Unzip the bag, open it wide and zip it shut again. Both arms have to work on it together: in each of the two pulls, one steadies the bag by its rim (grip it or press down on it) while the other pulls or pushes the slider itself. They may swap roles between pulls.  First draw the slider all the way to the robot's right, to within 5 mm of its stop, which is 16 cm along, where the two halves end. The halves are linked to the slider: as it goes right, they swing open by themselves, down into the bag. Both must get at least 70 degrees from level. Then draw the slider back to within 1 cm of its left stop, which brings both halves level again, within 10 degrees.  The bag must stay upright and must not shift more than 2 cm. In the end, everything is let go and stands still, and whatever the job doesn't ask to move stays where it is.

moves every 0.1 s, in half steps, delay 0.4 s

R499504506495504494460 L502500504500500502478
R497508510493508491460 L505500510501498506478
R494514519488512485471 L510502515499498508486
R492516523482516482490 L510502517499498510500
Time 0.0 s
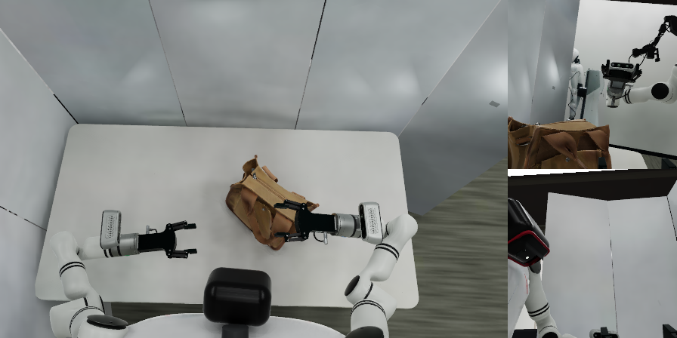C568 R517734308405470500501499600062e568746265 L466768305600499509509487401062e407746258

R494512519486514485500e510516461 L507500513501498508500
R494514519488514485500e518514458 L507500513501496510500
R501516526484518481500 L510502517499496512500
R498514520488514485500 L508502515501498508500e493498495
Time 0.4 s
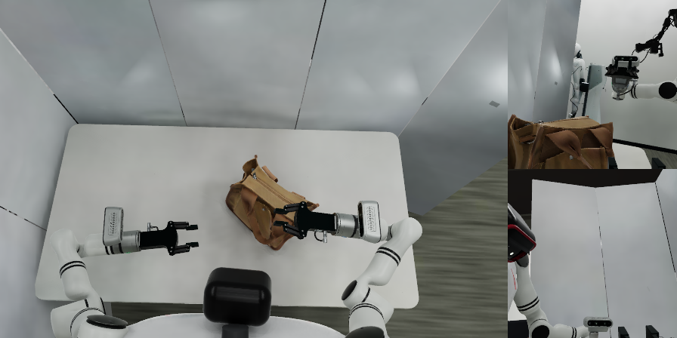C568 R516735311402480508507506600022e567748262 L467768307599504510510487401041e408747257

R494516519488512483500 L508502515499498508500e492496497
R494516523484514480500e518504474 L508500517499496510500
R496512519486512485500e523502474 L508500515501498508500
R502514522488516485500 L509504513499498510500
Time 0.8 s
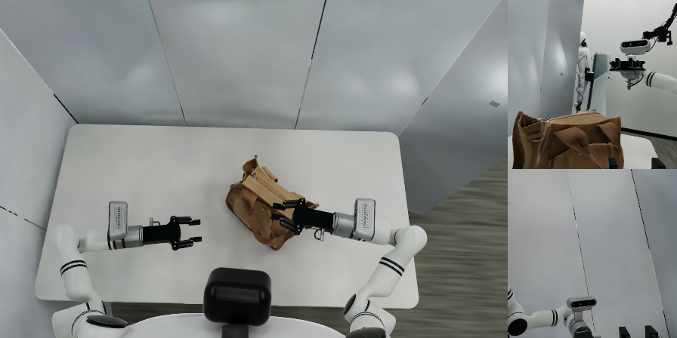C568 R515738315402493520519514597021e568750255 L469768311599511511513489401040e409748255

R496516522484516480500 L512502517499498512500
R496512519488512483500 L509500513501498508500
R496512519490512483500e521496492 L509500513501498508500
R494516523484516480500e528492495 L510500517499498510500
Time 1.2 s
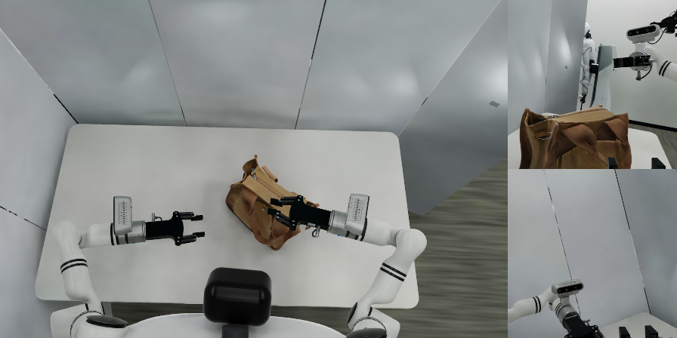C568 R514741319404507529530521593021e570751252 L471768314598517513515489402040e408747255

R502514522488514483500 L510500515501500510500
R500514520490512483500 L510500515501500510500
R494516523486514479500 L510500519499498512500
R494510519488512483500e526484518 L508500515501498510500
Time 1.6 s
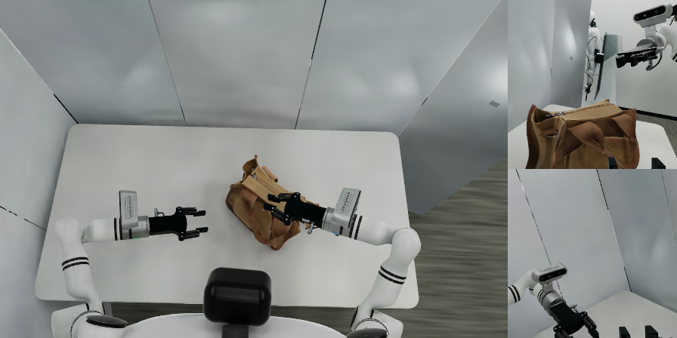C568 R512744323410523536542526587021e572751251 L472768317596524515518490402040e408747255

R496510520488512483500e528480521 L508500515501498508500
R501514526486516479500 L510502517499498510500
R496508520490510483500 L510500515501498510500
R496510519490510483500 L508500515501498510500
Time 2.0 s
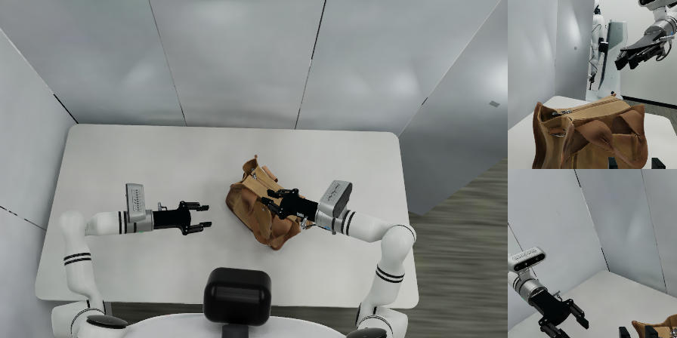C568 R511747327418538542554529579021e574749253 L474768321594531516520491402040e408747257

R496516520486514479500 L508500517501498510500
R494508517490510481500 L508500515501500510500
R496508519490510481500 L510500515501500510500
R496512522486514479500 L510500519501498512500
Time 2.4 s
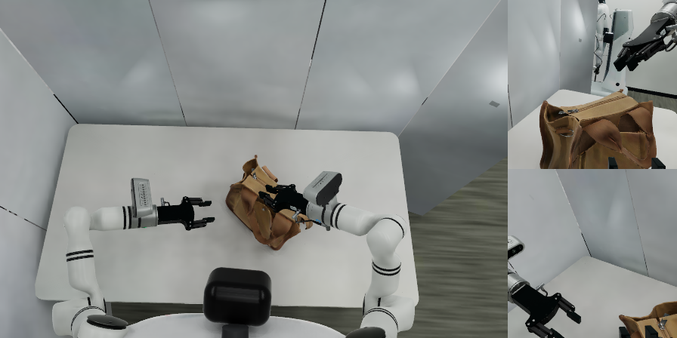C568 R511750331427552545565530570021e577745260 L476768324591537518522492403040e408746258

R496508519490510483500 L508500515501498508500
R494508519490510483500 L508500515501498510500
R496514522484514480500 L510500517499498512500
R494506519488510483500 L510498515501500508500
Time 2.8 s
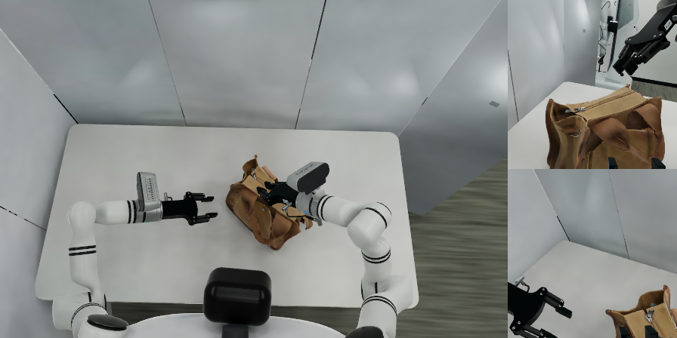C568 R510753335440566545575527560021e576739270 L478768327588543519524494403040e408745261

R494506519490510483500 L508500515501498510500
R496512520486514479500 L508500517499498512500
R494506519488510483500 L510498515501500510500
R492506519490510483500 L508500517501498508500
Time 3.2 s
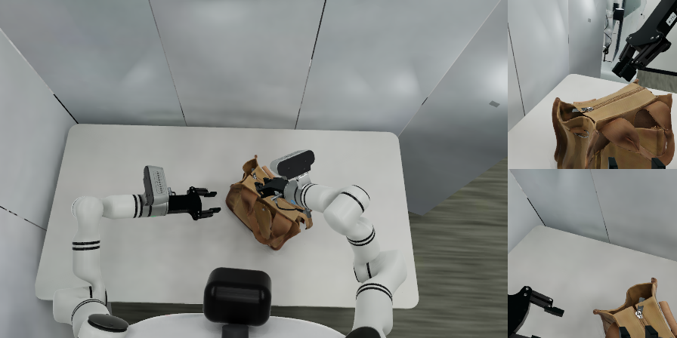C568 R509756339453577542583523550021e571732281 L479768330585549520526495403040e408744264

R496510520488514481500 L510500517501498510500
R492506517488512483500 L510498515501498510500
R491506515488510485500 L507498513501500508500
R491508513488508485500 L507500513501500508500
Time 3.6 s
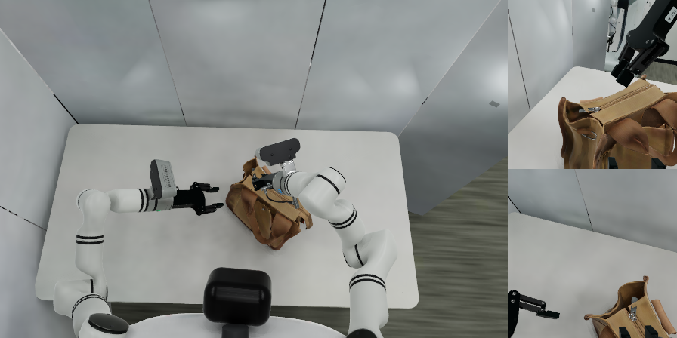C568 R508758343467586538590516540021e564723289 L481768334581555521527496404040e409743268

R491506513491508487500 L507500513501498508500
R491504513493508489500 L507500511501498508500
R493504511495506492500 L505500510
R493504511497502494500 L505500510
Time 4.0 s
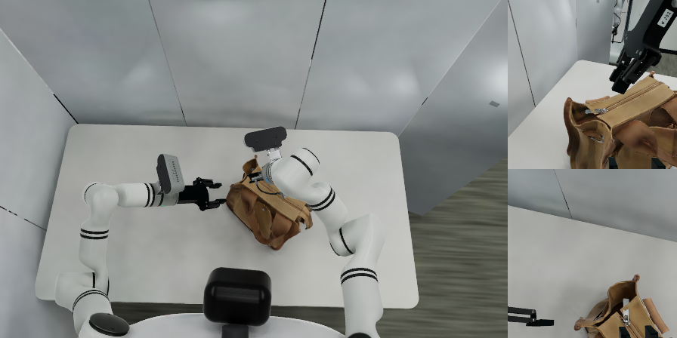C568 R508761347482593532595508531021e555715294 L483768337577560522529498404040e410741272

R495506511497502494500 L505502510500500502500
R495504509 L505502508
R495502507500502498500 L505502506500500504500
R497504506498502496500 L503502506
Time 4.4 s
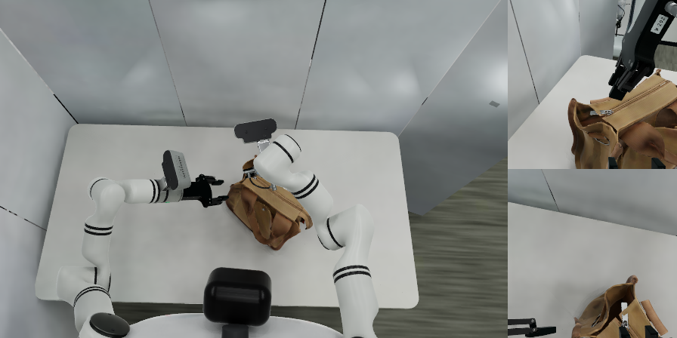C568 R507762349490596527597503525021e548709296 L484768339575562523530499405040e411740274

R495504507 L503500506
R495502507 L503500506
R498504504 L505502506
R498506504 L504502504
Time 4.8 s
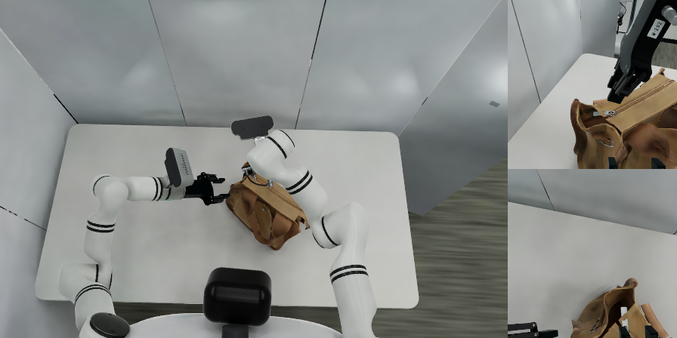C568 R507764351493596526597501523021e545706296 L485768340574564523530500405040e411739276

R496508504 L504504504
R497506506 L504504504
R497506506 L506504503
R497506506 L506502503
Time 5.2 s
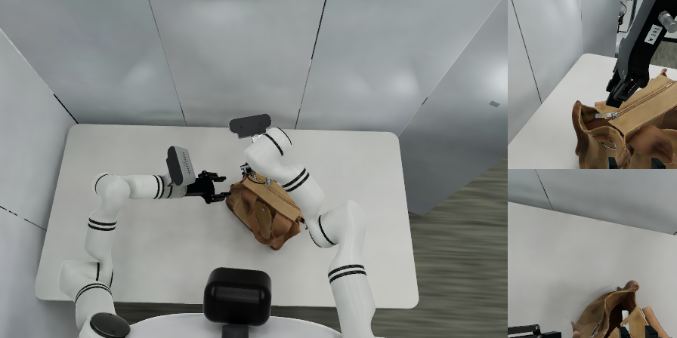C568 R506764352494597525597500523021e544705296 L485768341573564523530500405040e412739277

R496506504 L507502505
R498504504 L504502504
hold
hold
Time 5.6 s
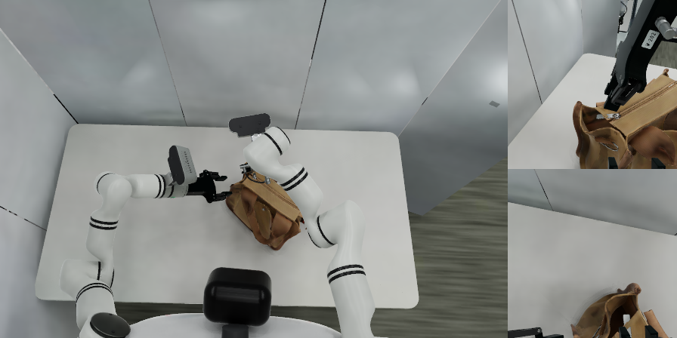C568 R506766353494597525597500523021e543705296 L486769342573564523530500405040e412739277

hold
hold
R498506500 L506506501
R498512500 L510508503
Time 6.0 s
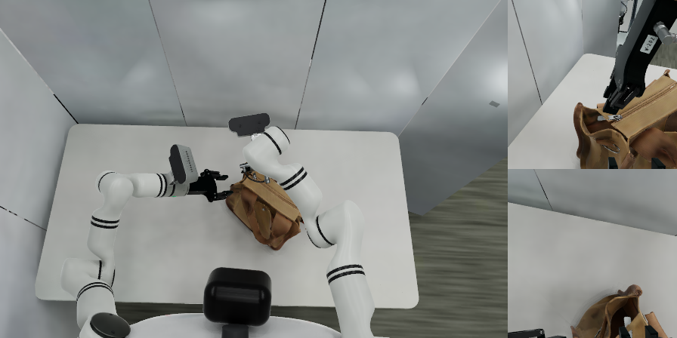C568 R506766354494597525597500523021e543705296 L487769342573564523530500405040e413738278

R498516500 L512508503
R500514500 L510506503
R500512498 L508506503500500500488
R502512500 L508506503500500500488
R502510500 L508506501500500500492
R502510500 L506506501
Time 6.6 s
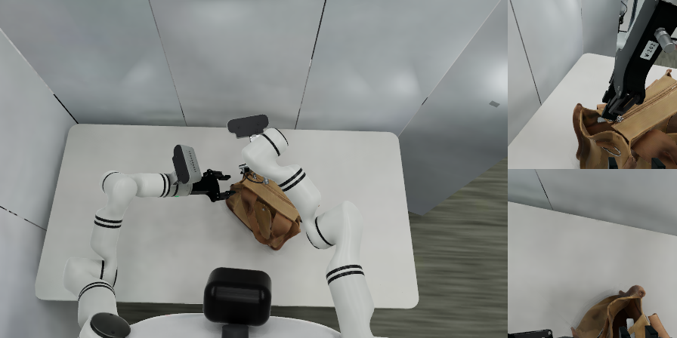C568 R505768354494596526597500523021e542706296 L489770343573564523530500405040e414739278

R500510500 L506506501
R500508500 L506506501
R500508498 L506506501500500500493
R502510498 L506506503500500500493
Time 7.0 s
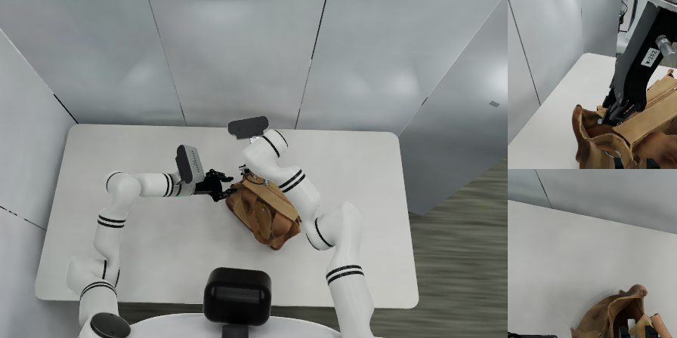C568 R505770354494597525597500523021e542707295 L490771343573564523530500405029e415739278

R500510500 L506504501498500500495
R500510500 L506504501
R500508500 L506506501
R502508500 L506506501
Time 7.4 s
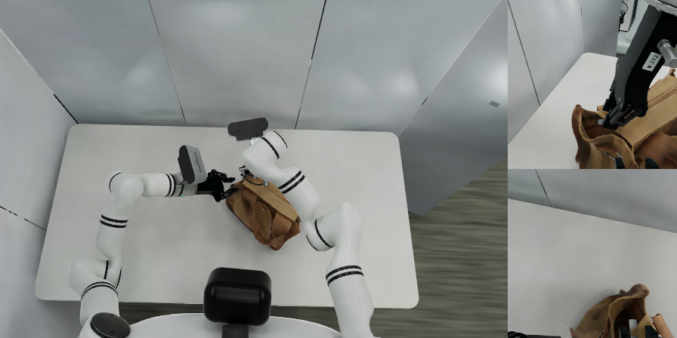C568 R505772354494597525597500524021e542708295 L491773344573564523530500405024e416740278

R502508500 L506504501
R502506500500502500479 L504502502502500500479
R500502500500502500479 L502500500500500500479
R500500500500502500491 L500500498500500500490
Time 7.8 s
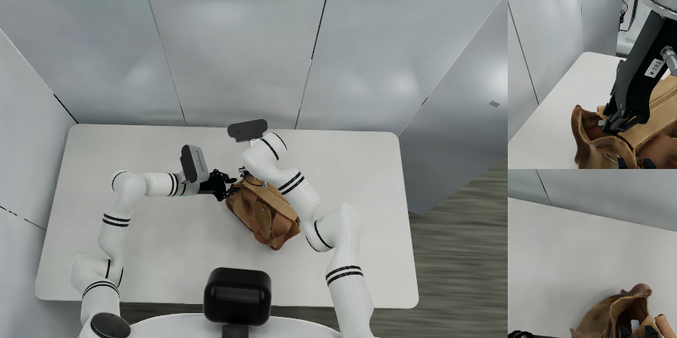C568 R505773354494596525597500524021e542709295 L493774344573564523530500405021e417739279

R500500500500500500494 L498500498500500500490
R500500500500500500494 L498500498500500500491
R500500500500500500494
hold
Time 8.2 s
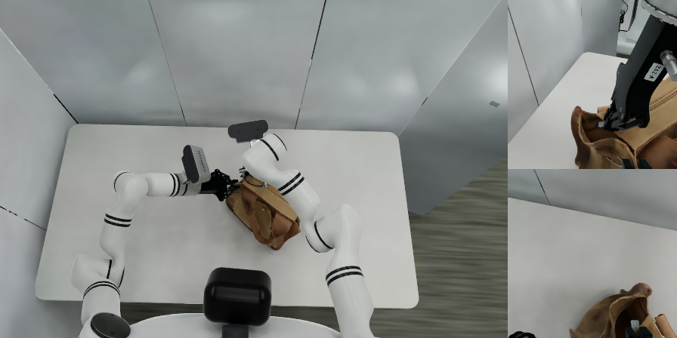C568 R505774354494597525597500523008e543709295 L493774345573564523530500405010e418740279

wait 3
R506500497
R510500495
R517502490
R523502486
R528502483
R528502483
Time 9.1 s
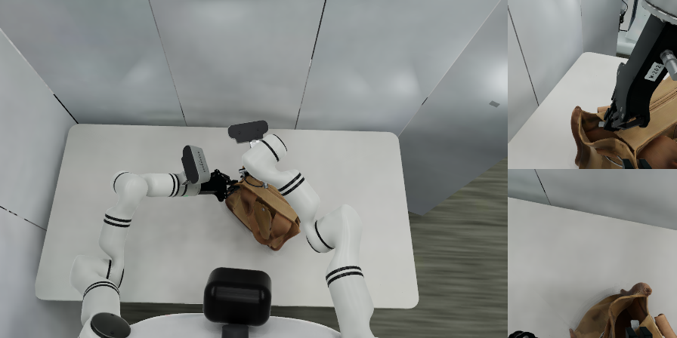C568 R505774353494596525597500523008e543710295 L493774344573564523530500405010e417740279

R528502483
R528502483
R528502483
R528502483
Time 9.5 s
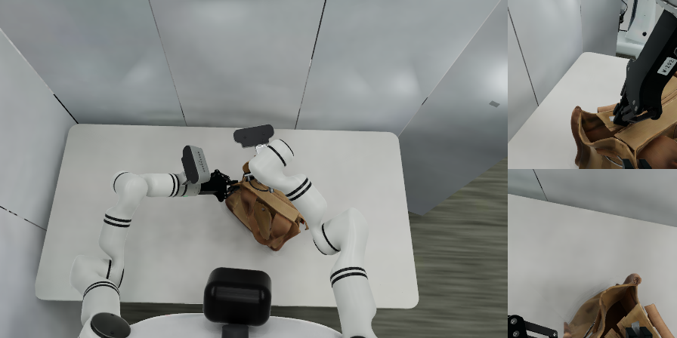C568 R509774350494596526597500523008e548714294 L493774344573564523530500405010e417740279

R521500488
R521500488
R525502485
R528502483
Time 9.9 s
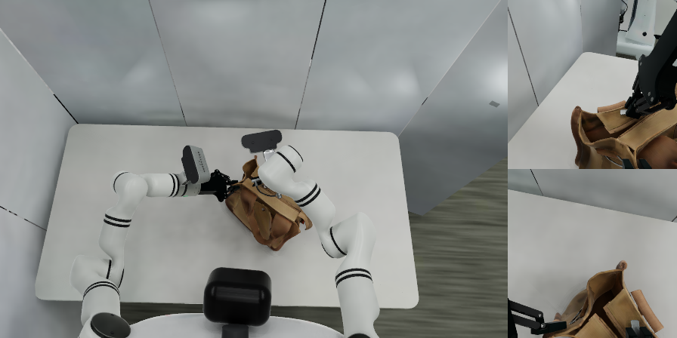C568 R513775347493596526597500523008e552717293 L493774344573564523530500405010e417740279

R528502483
R528502481
R528502481e532502495
R519500488e526494499
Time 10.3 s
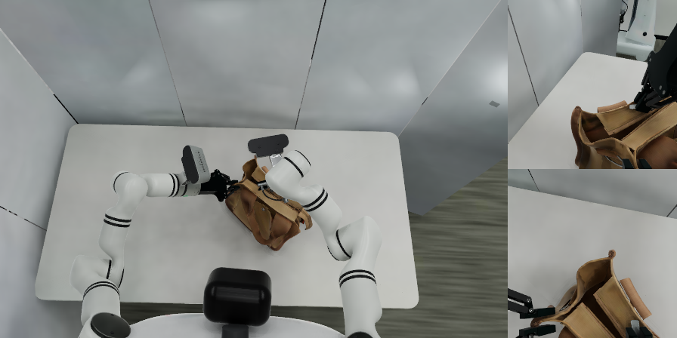C568 R517775344494596526597500523008e556720292 L493774344573564523530500405010e417740279

R521500490
R525500485
R528502483
R526502483
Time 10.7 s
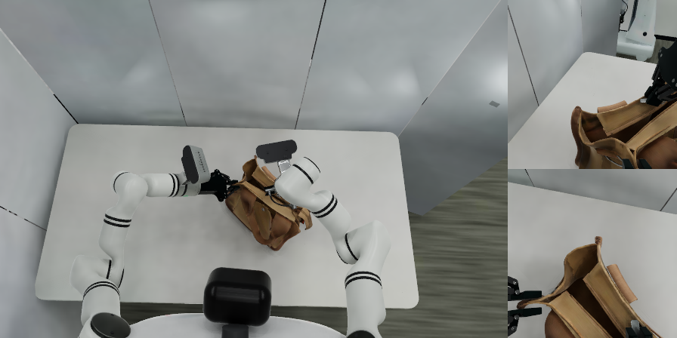C568 R522775341494596526597500523008e561722290 L493774344573564523530500405010e417740279

R524502483
R525500485e530494495
R523500488e530490497
R521500490
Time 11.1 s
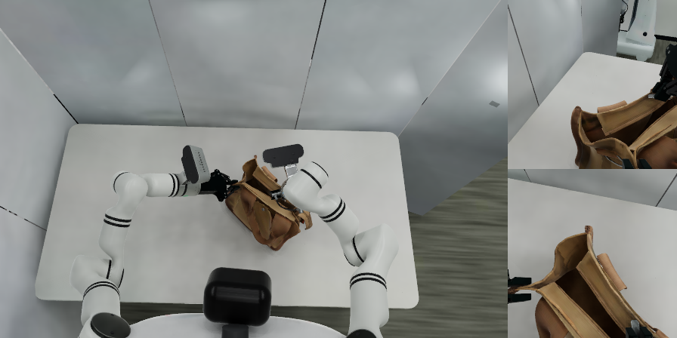C568 R526775338494596526597500523008e565723289 L493774344573564523530500405010e417740279

R517500490
R517500490
R517500490
R515500492e524488498
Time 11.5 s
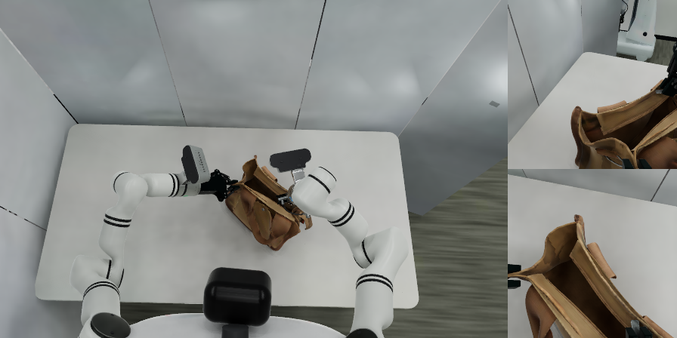C568 R530775335494596525597500523008e570723287 L493774344573564523530500405010e417740279

R514500495e524484500
R514500495
R512500495
R512500495
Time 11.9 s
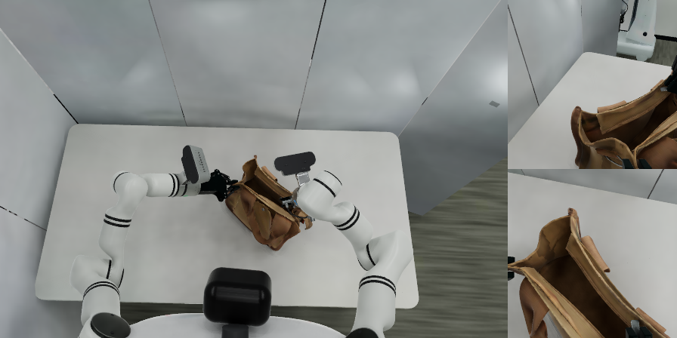C568 R532775333494596526597500523008e573723286 L493774344573564523530500405010e417740279

R512500495
R512500495e518486498
R512500495e520484500
R514500495
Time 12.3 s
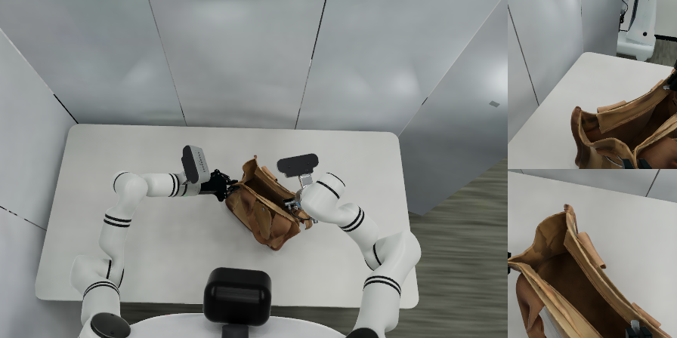C568 R534775332493596526597500523007e576722286 L493774344573564523530500405010e417740279

R512500495
R512500495
R512500495
R512500495
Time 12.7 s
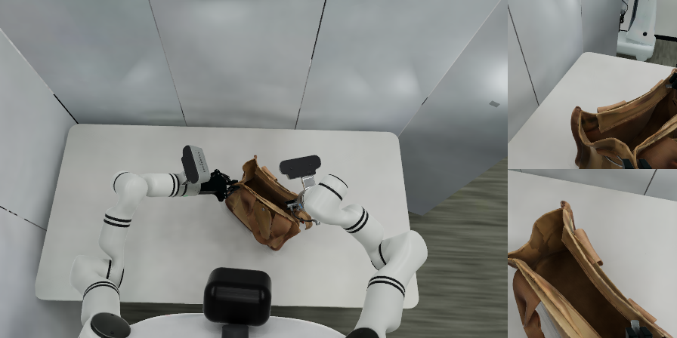C568 R535775331493596526597500523008e579721285 L493774344573564523530500405010e417740279

R510500497e516486498
R508500497e512486501
R508500499
R506500499
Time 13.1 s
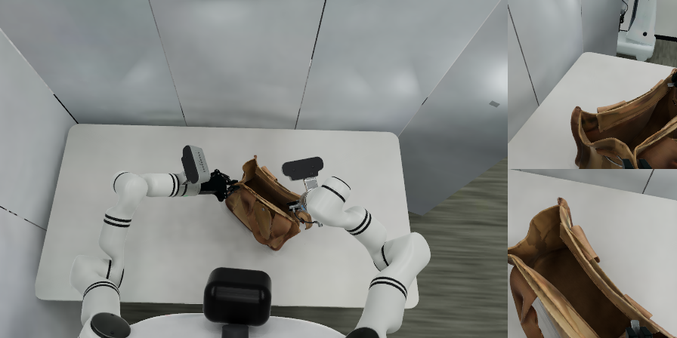C568 R536775330493596526597500523008e580721284 L493774344573564523530500405010e417740279

R506500499
R506500499
R506500499
R506502499
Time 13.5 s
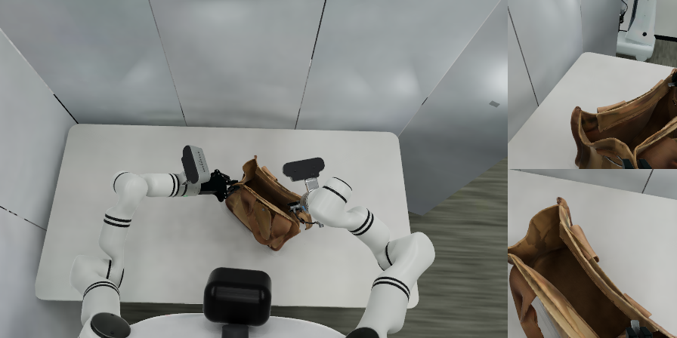C568 R537775329493596526597501523008e582719284 L493774344573564523530500405010e417740279

R506502499
R506500499
R504500500
R504502500
R504502500
R504502500
R504502500
R504502500
R504500500
R500500502
R497502506
R487502511
R478500516
R470500519
R468498519
R466498520
R466498522
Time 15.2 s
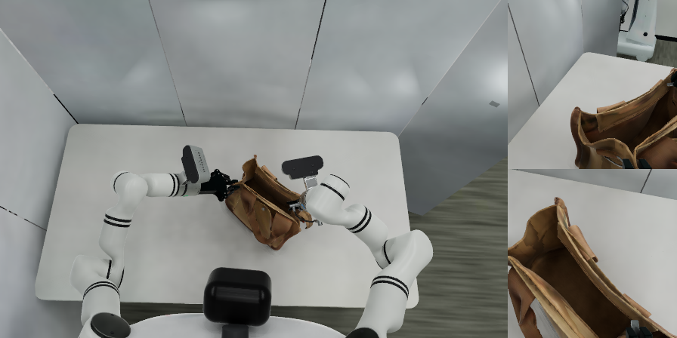C568 R536775331495597525597500522007e580718285 L493774345573564523530500405010e417740279

R464498522
R464498522
R473498515
R473498515
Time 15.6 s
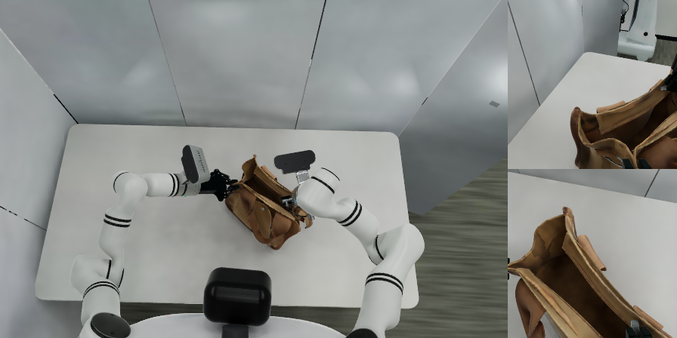C568 R532775334495597525598499522007e576717288 L493774345573564524530501405010e417740279

R468498519
R464498522
R464498522
R466498522
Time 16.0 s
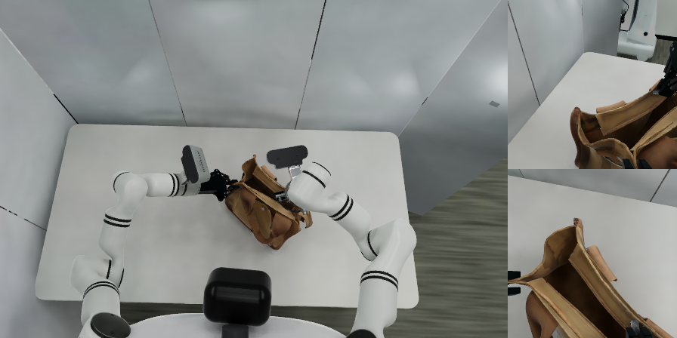C568 R528775337495597525598499522007e572716290 L493774345573564523530501405010e417740279

R466498522
R474498517
R474498517
R468498519
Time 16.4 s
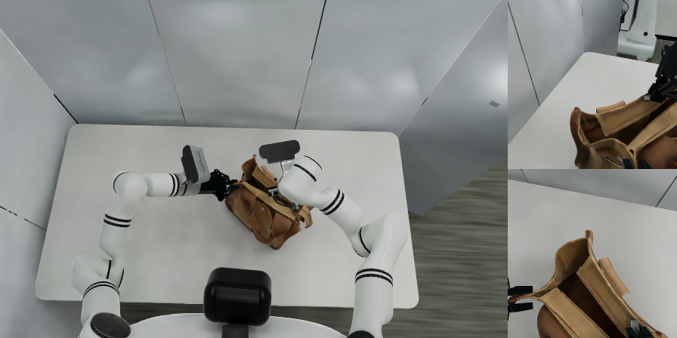C568 R523775340495597524598499522007e567714292 L493774345573564523530501405010e417740279

R466498522
R466498522
R468498521
R470498519
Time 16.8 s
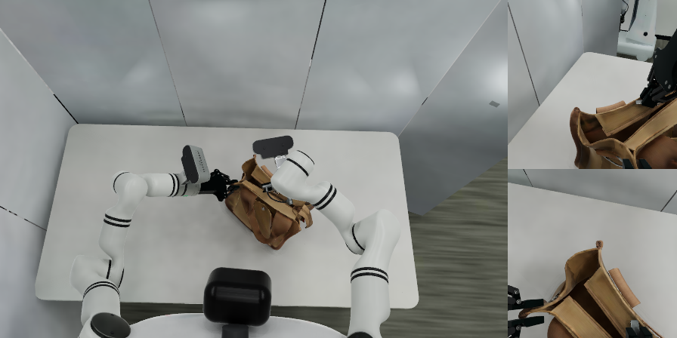C568 R520775343495597524598499522007e563712294 L493774345573564523530501405010e417740279

R472498517
R474498517
R475498515
R477498514
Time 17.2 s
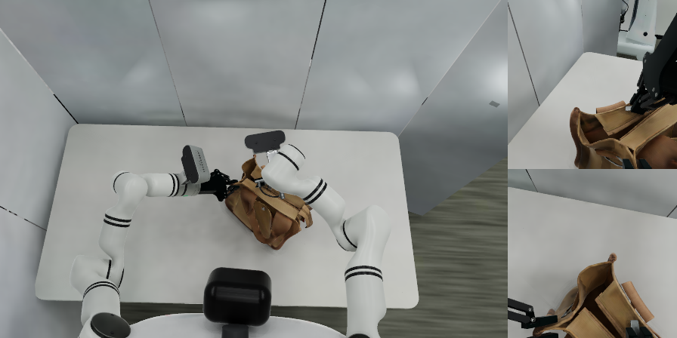C568 R515775347495597524598500522007e558710295 L493774345573564523530500405010e417740279

R477498514
R479498514
R481498512
R481498512
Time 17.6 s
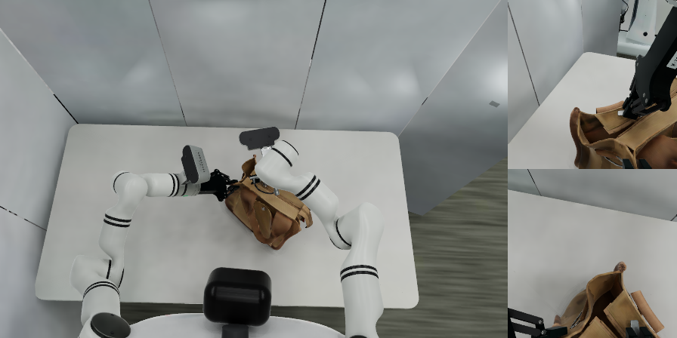C568 R512775349495597524598499522007e554709296 L493774345573564523530500405010e417740279

R481498512
R483498512
R483500510
R483498510
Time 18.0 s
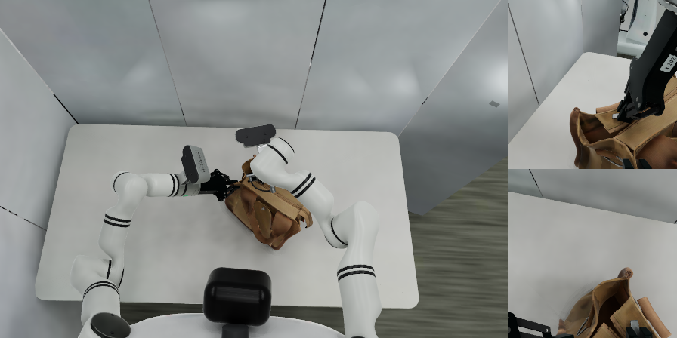C568 R510775350495597524598499522007e551707296 L493774345573564523530500405010e417740279

R483498510
R483500510
R483500512
R483498512
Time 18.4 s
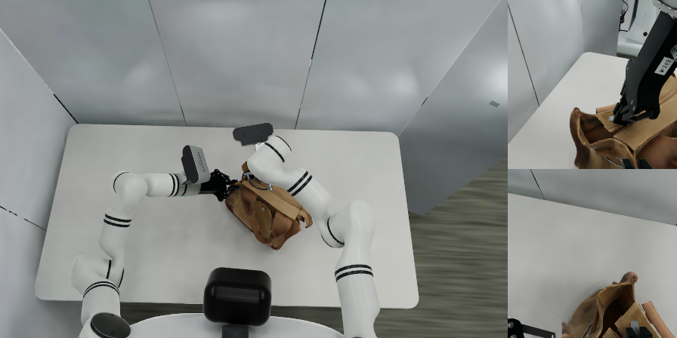C568 R508775351495597524598499522007e549706296 L493774345573564523530500405010e417740279

R485498510
R485498510
R485500510
R487500509
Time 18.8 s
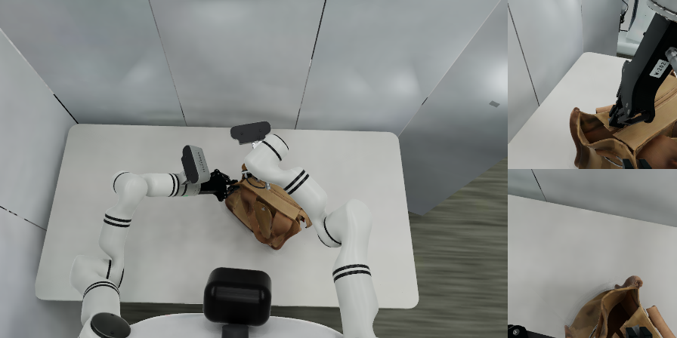C568 R507775352495597524597500522007e547705296 L493774345573564523530500405010e417740279

R491498507
R490500505
R492500505
R492500505
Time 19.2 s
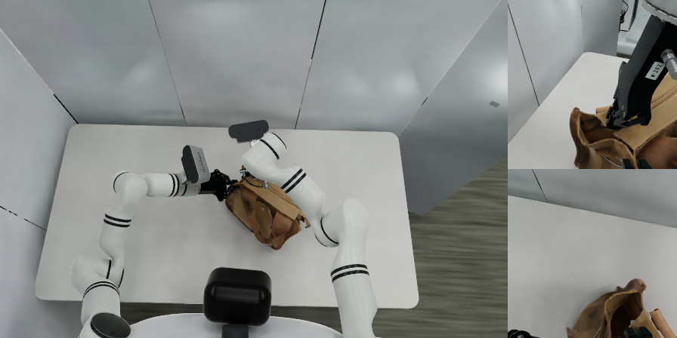C568 R506774353495597524597499522007e546705296 L493774344573564523530500405010e417740279

R492500505
R496500502
hold
hold
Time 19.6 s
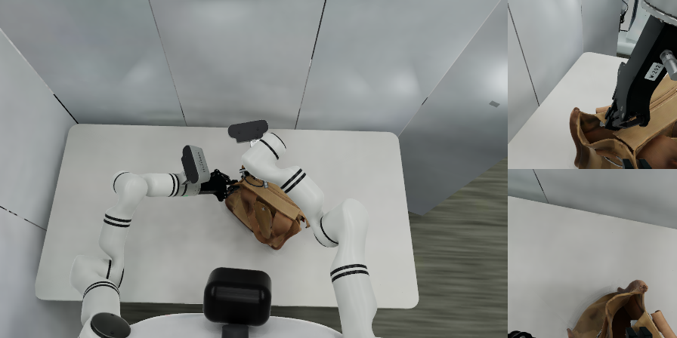C568 R505774354495597525597500523007e546705296 L493774344573564523530500405010e417740279

hold
R500498500500500500514
R500498500500500500506
R498490500
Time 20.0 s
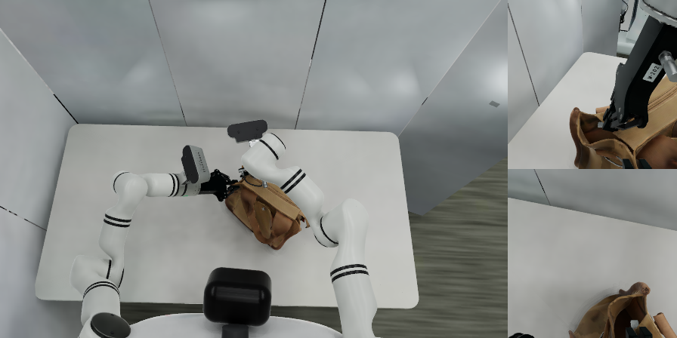C568 R505774354494597525597500523007e546705296 L493774344573564523530500405010e417740279

R496484496 L498500504
R496478496 L498500504500500500514
R498478496 L498500504500500500508
R496474496498500500511 L496498504500498500505
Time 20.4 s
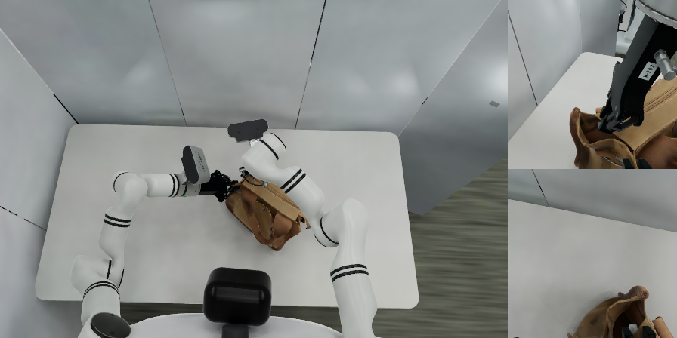C568 R505774355495596526597500522014e546704296 L493774344573564523529500404010e417740279

R496474496498500500511 L494494505
R494482497500498502508 L496496502
R498484496500498502510 L490488499500500500516
R500480496498500500509 L484480498500500500516
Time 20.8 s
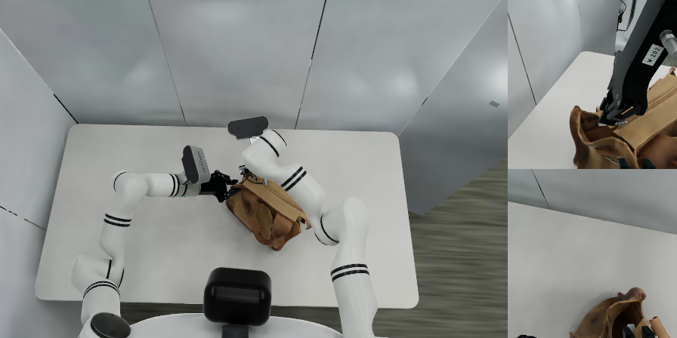C568 R505770354495597526598499522015e545702297 L493774344573564522529499404018e417740279

R498480498498500500505 L484478500502498500511
R495482494498500502509 L488476499500500500508
R501484492498500500508 L490474499500500498507
R503482492500500500505 L492468501
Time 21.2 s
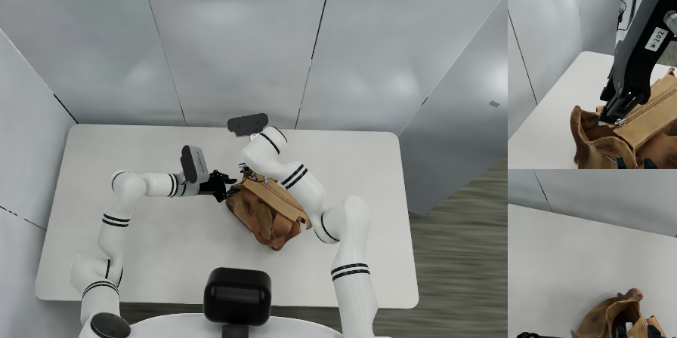C568 R505766354494596526597500523029e545700297 L492773344573565522529500404027e417739279

R503482492 L492470499
R505488491 L492474501
R501494494 L496486500
R498498496 L500494500
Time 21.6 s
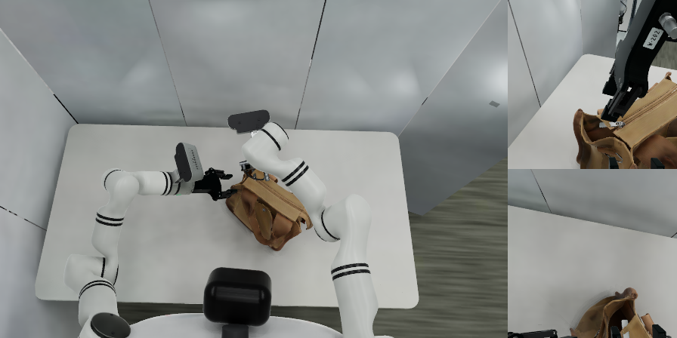C568 R506763354495597526597499522039e545698297 L490768343573564523530500404039e414738280

R498498496
R496498496
R496498496
R495498494
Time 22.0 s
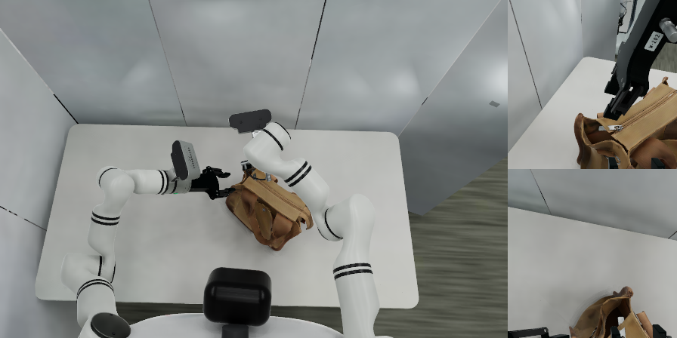C568 R507761353495596526598499522039e547697298 L489764343573564523530500405040e413737280

R498500496
hold
hold
hold
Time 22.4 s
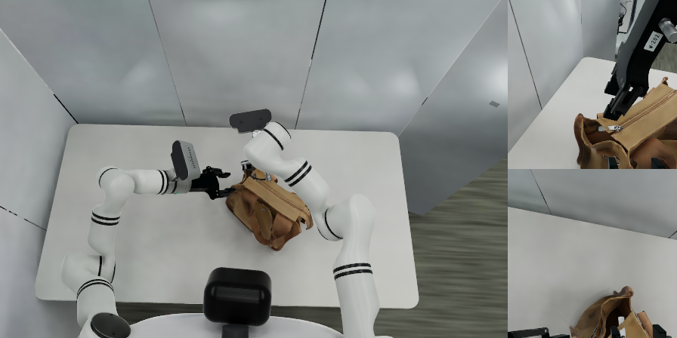C568 R507761353495596526597500522039e546697298 L489764343573564523530500405040e413737280

hold
hold
hold
hold
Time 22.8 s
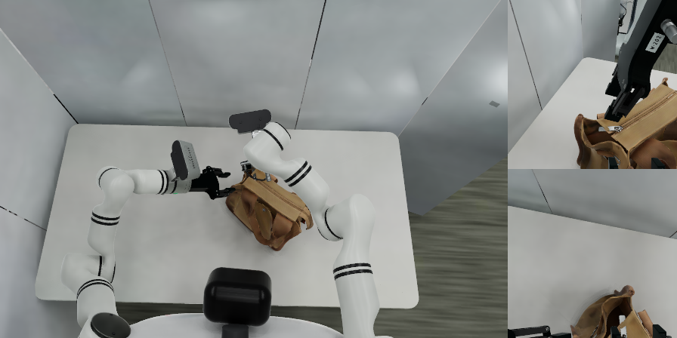C568 R506761353494597525597500522039e546697298 L489764343573564523530500405040e413737280

hold
hold
hold
hold
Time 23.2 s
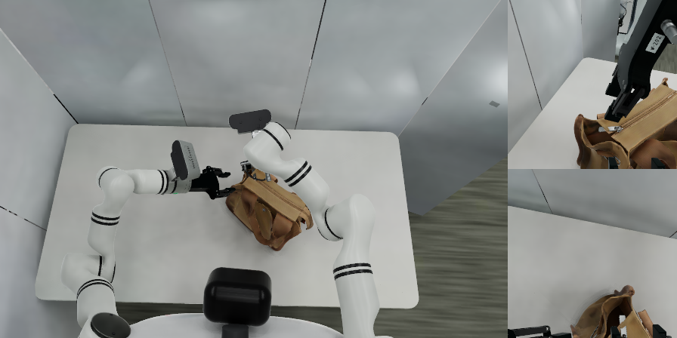C568 R506761353494597525597500522039e546697298 L489764343573564523530500405040e413737280

hold
hold
hold
hold
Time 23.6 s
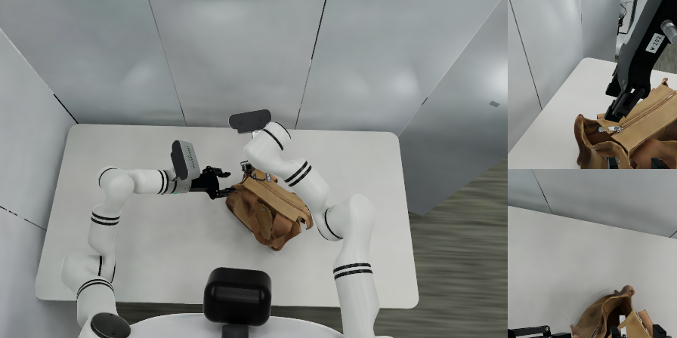C568 R506761353494597525597500522039e546697298 L489764343573564523530500405040e413737280

done
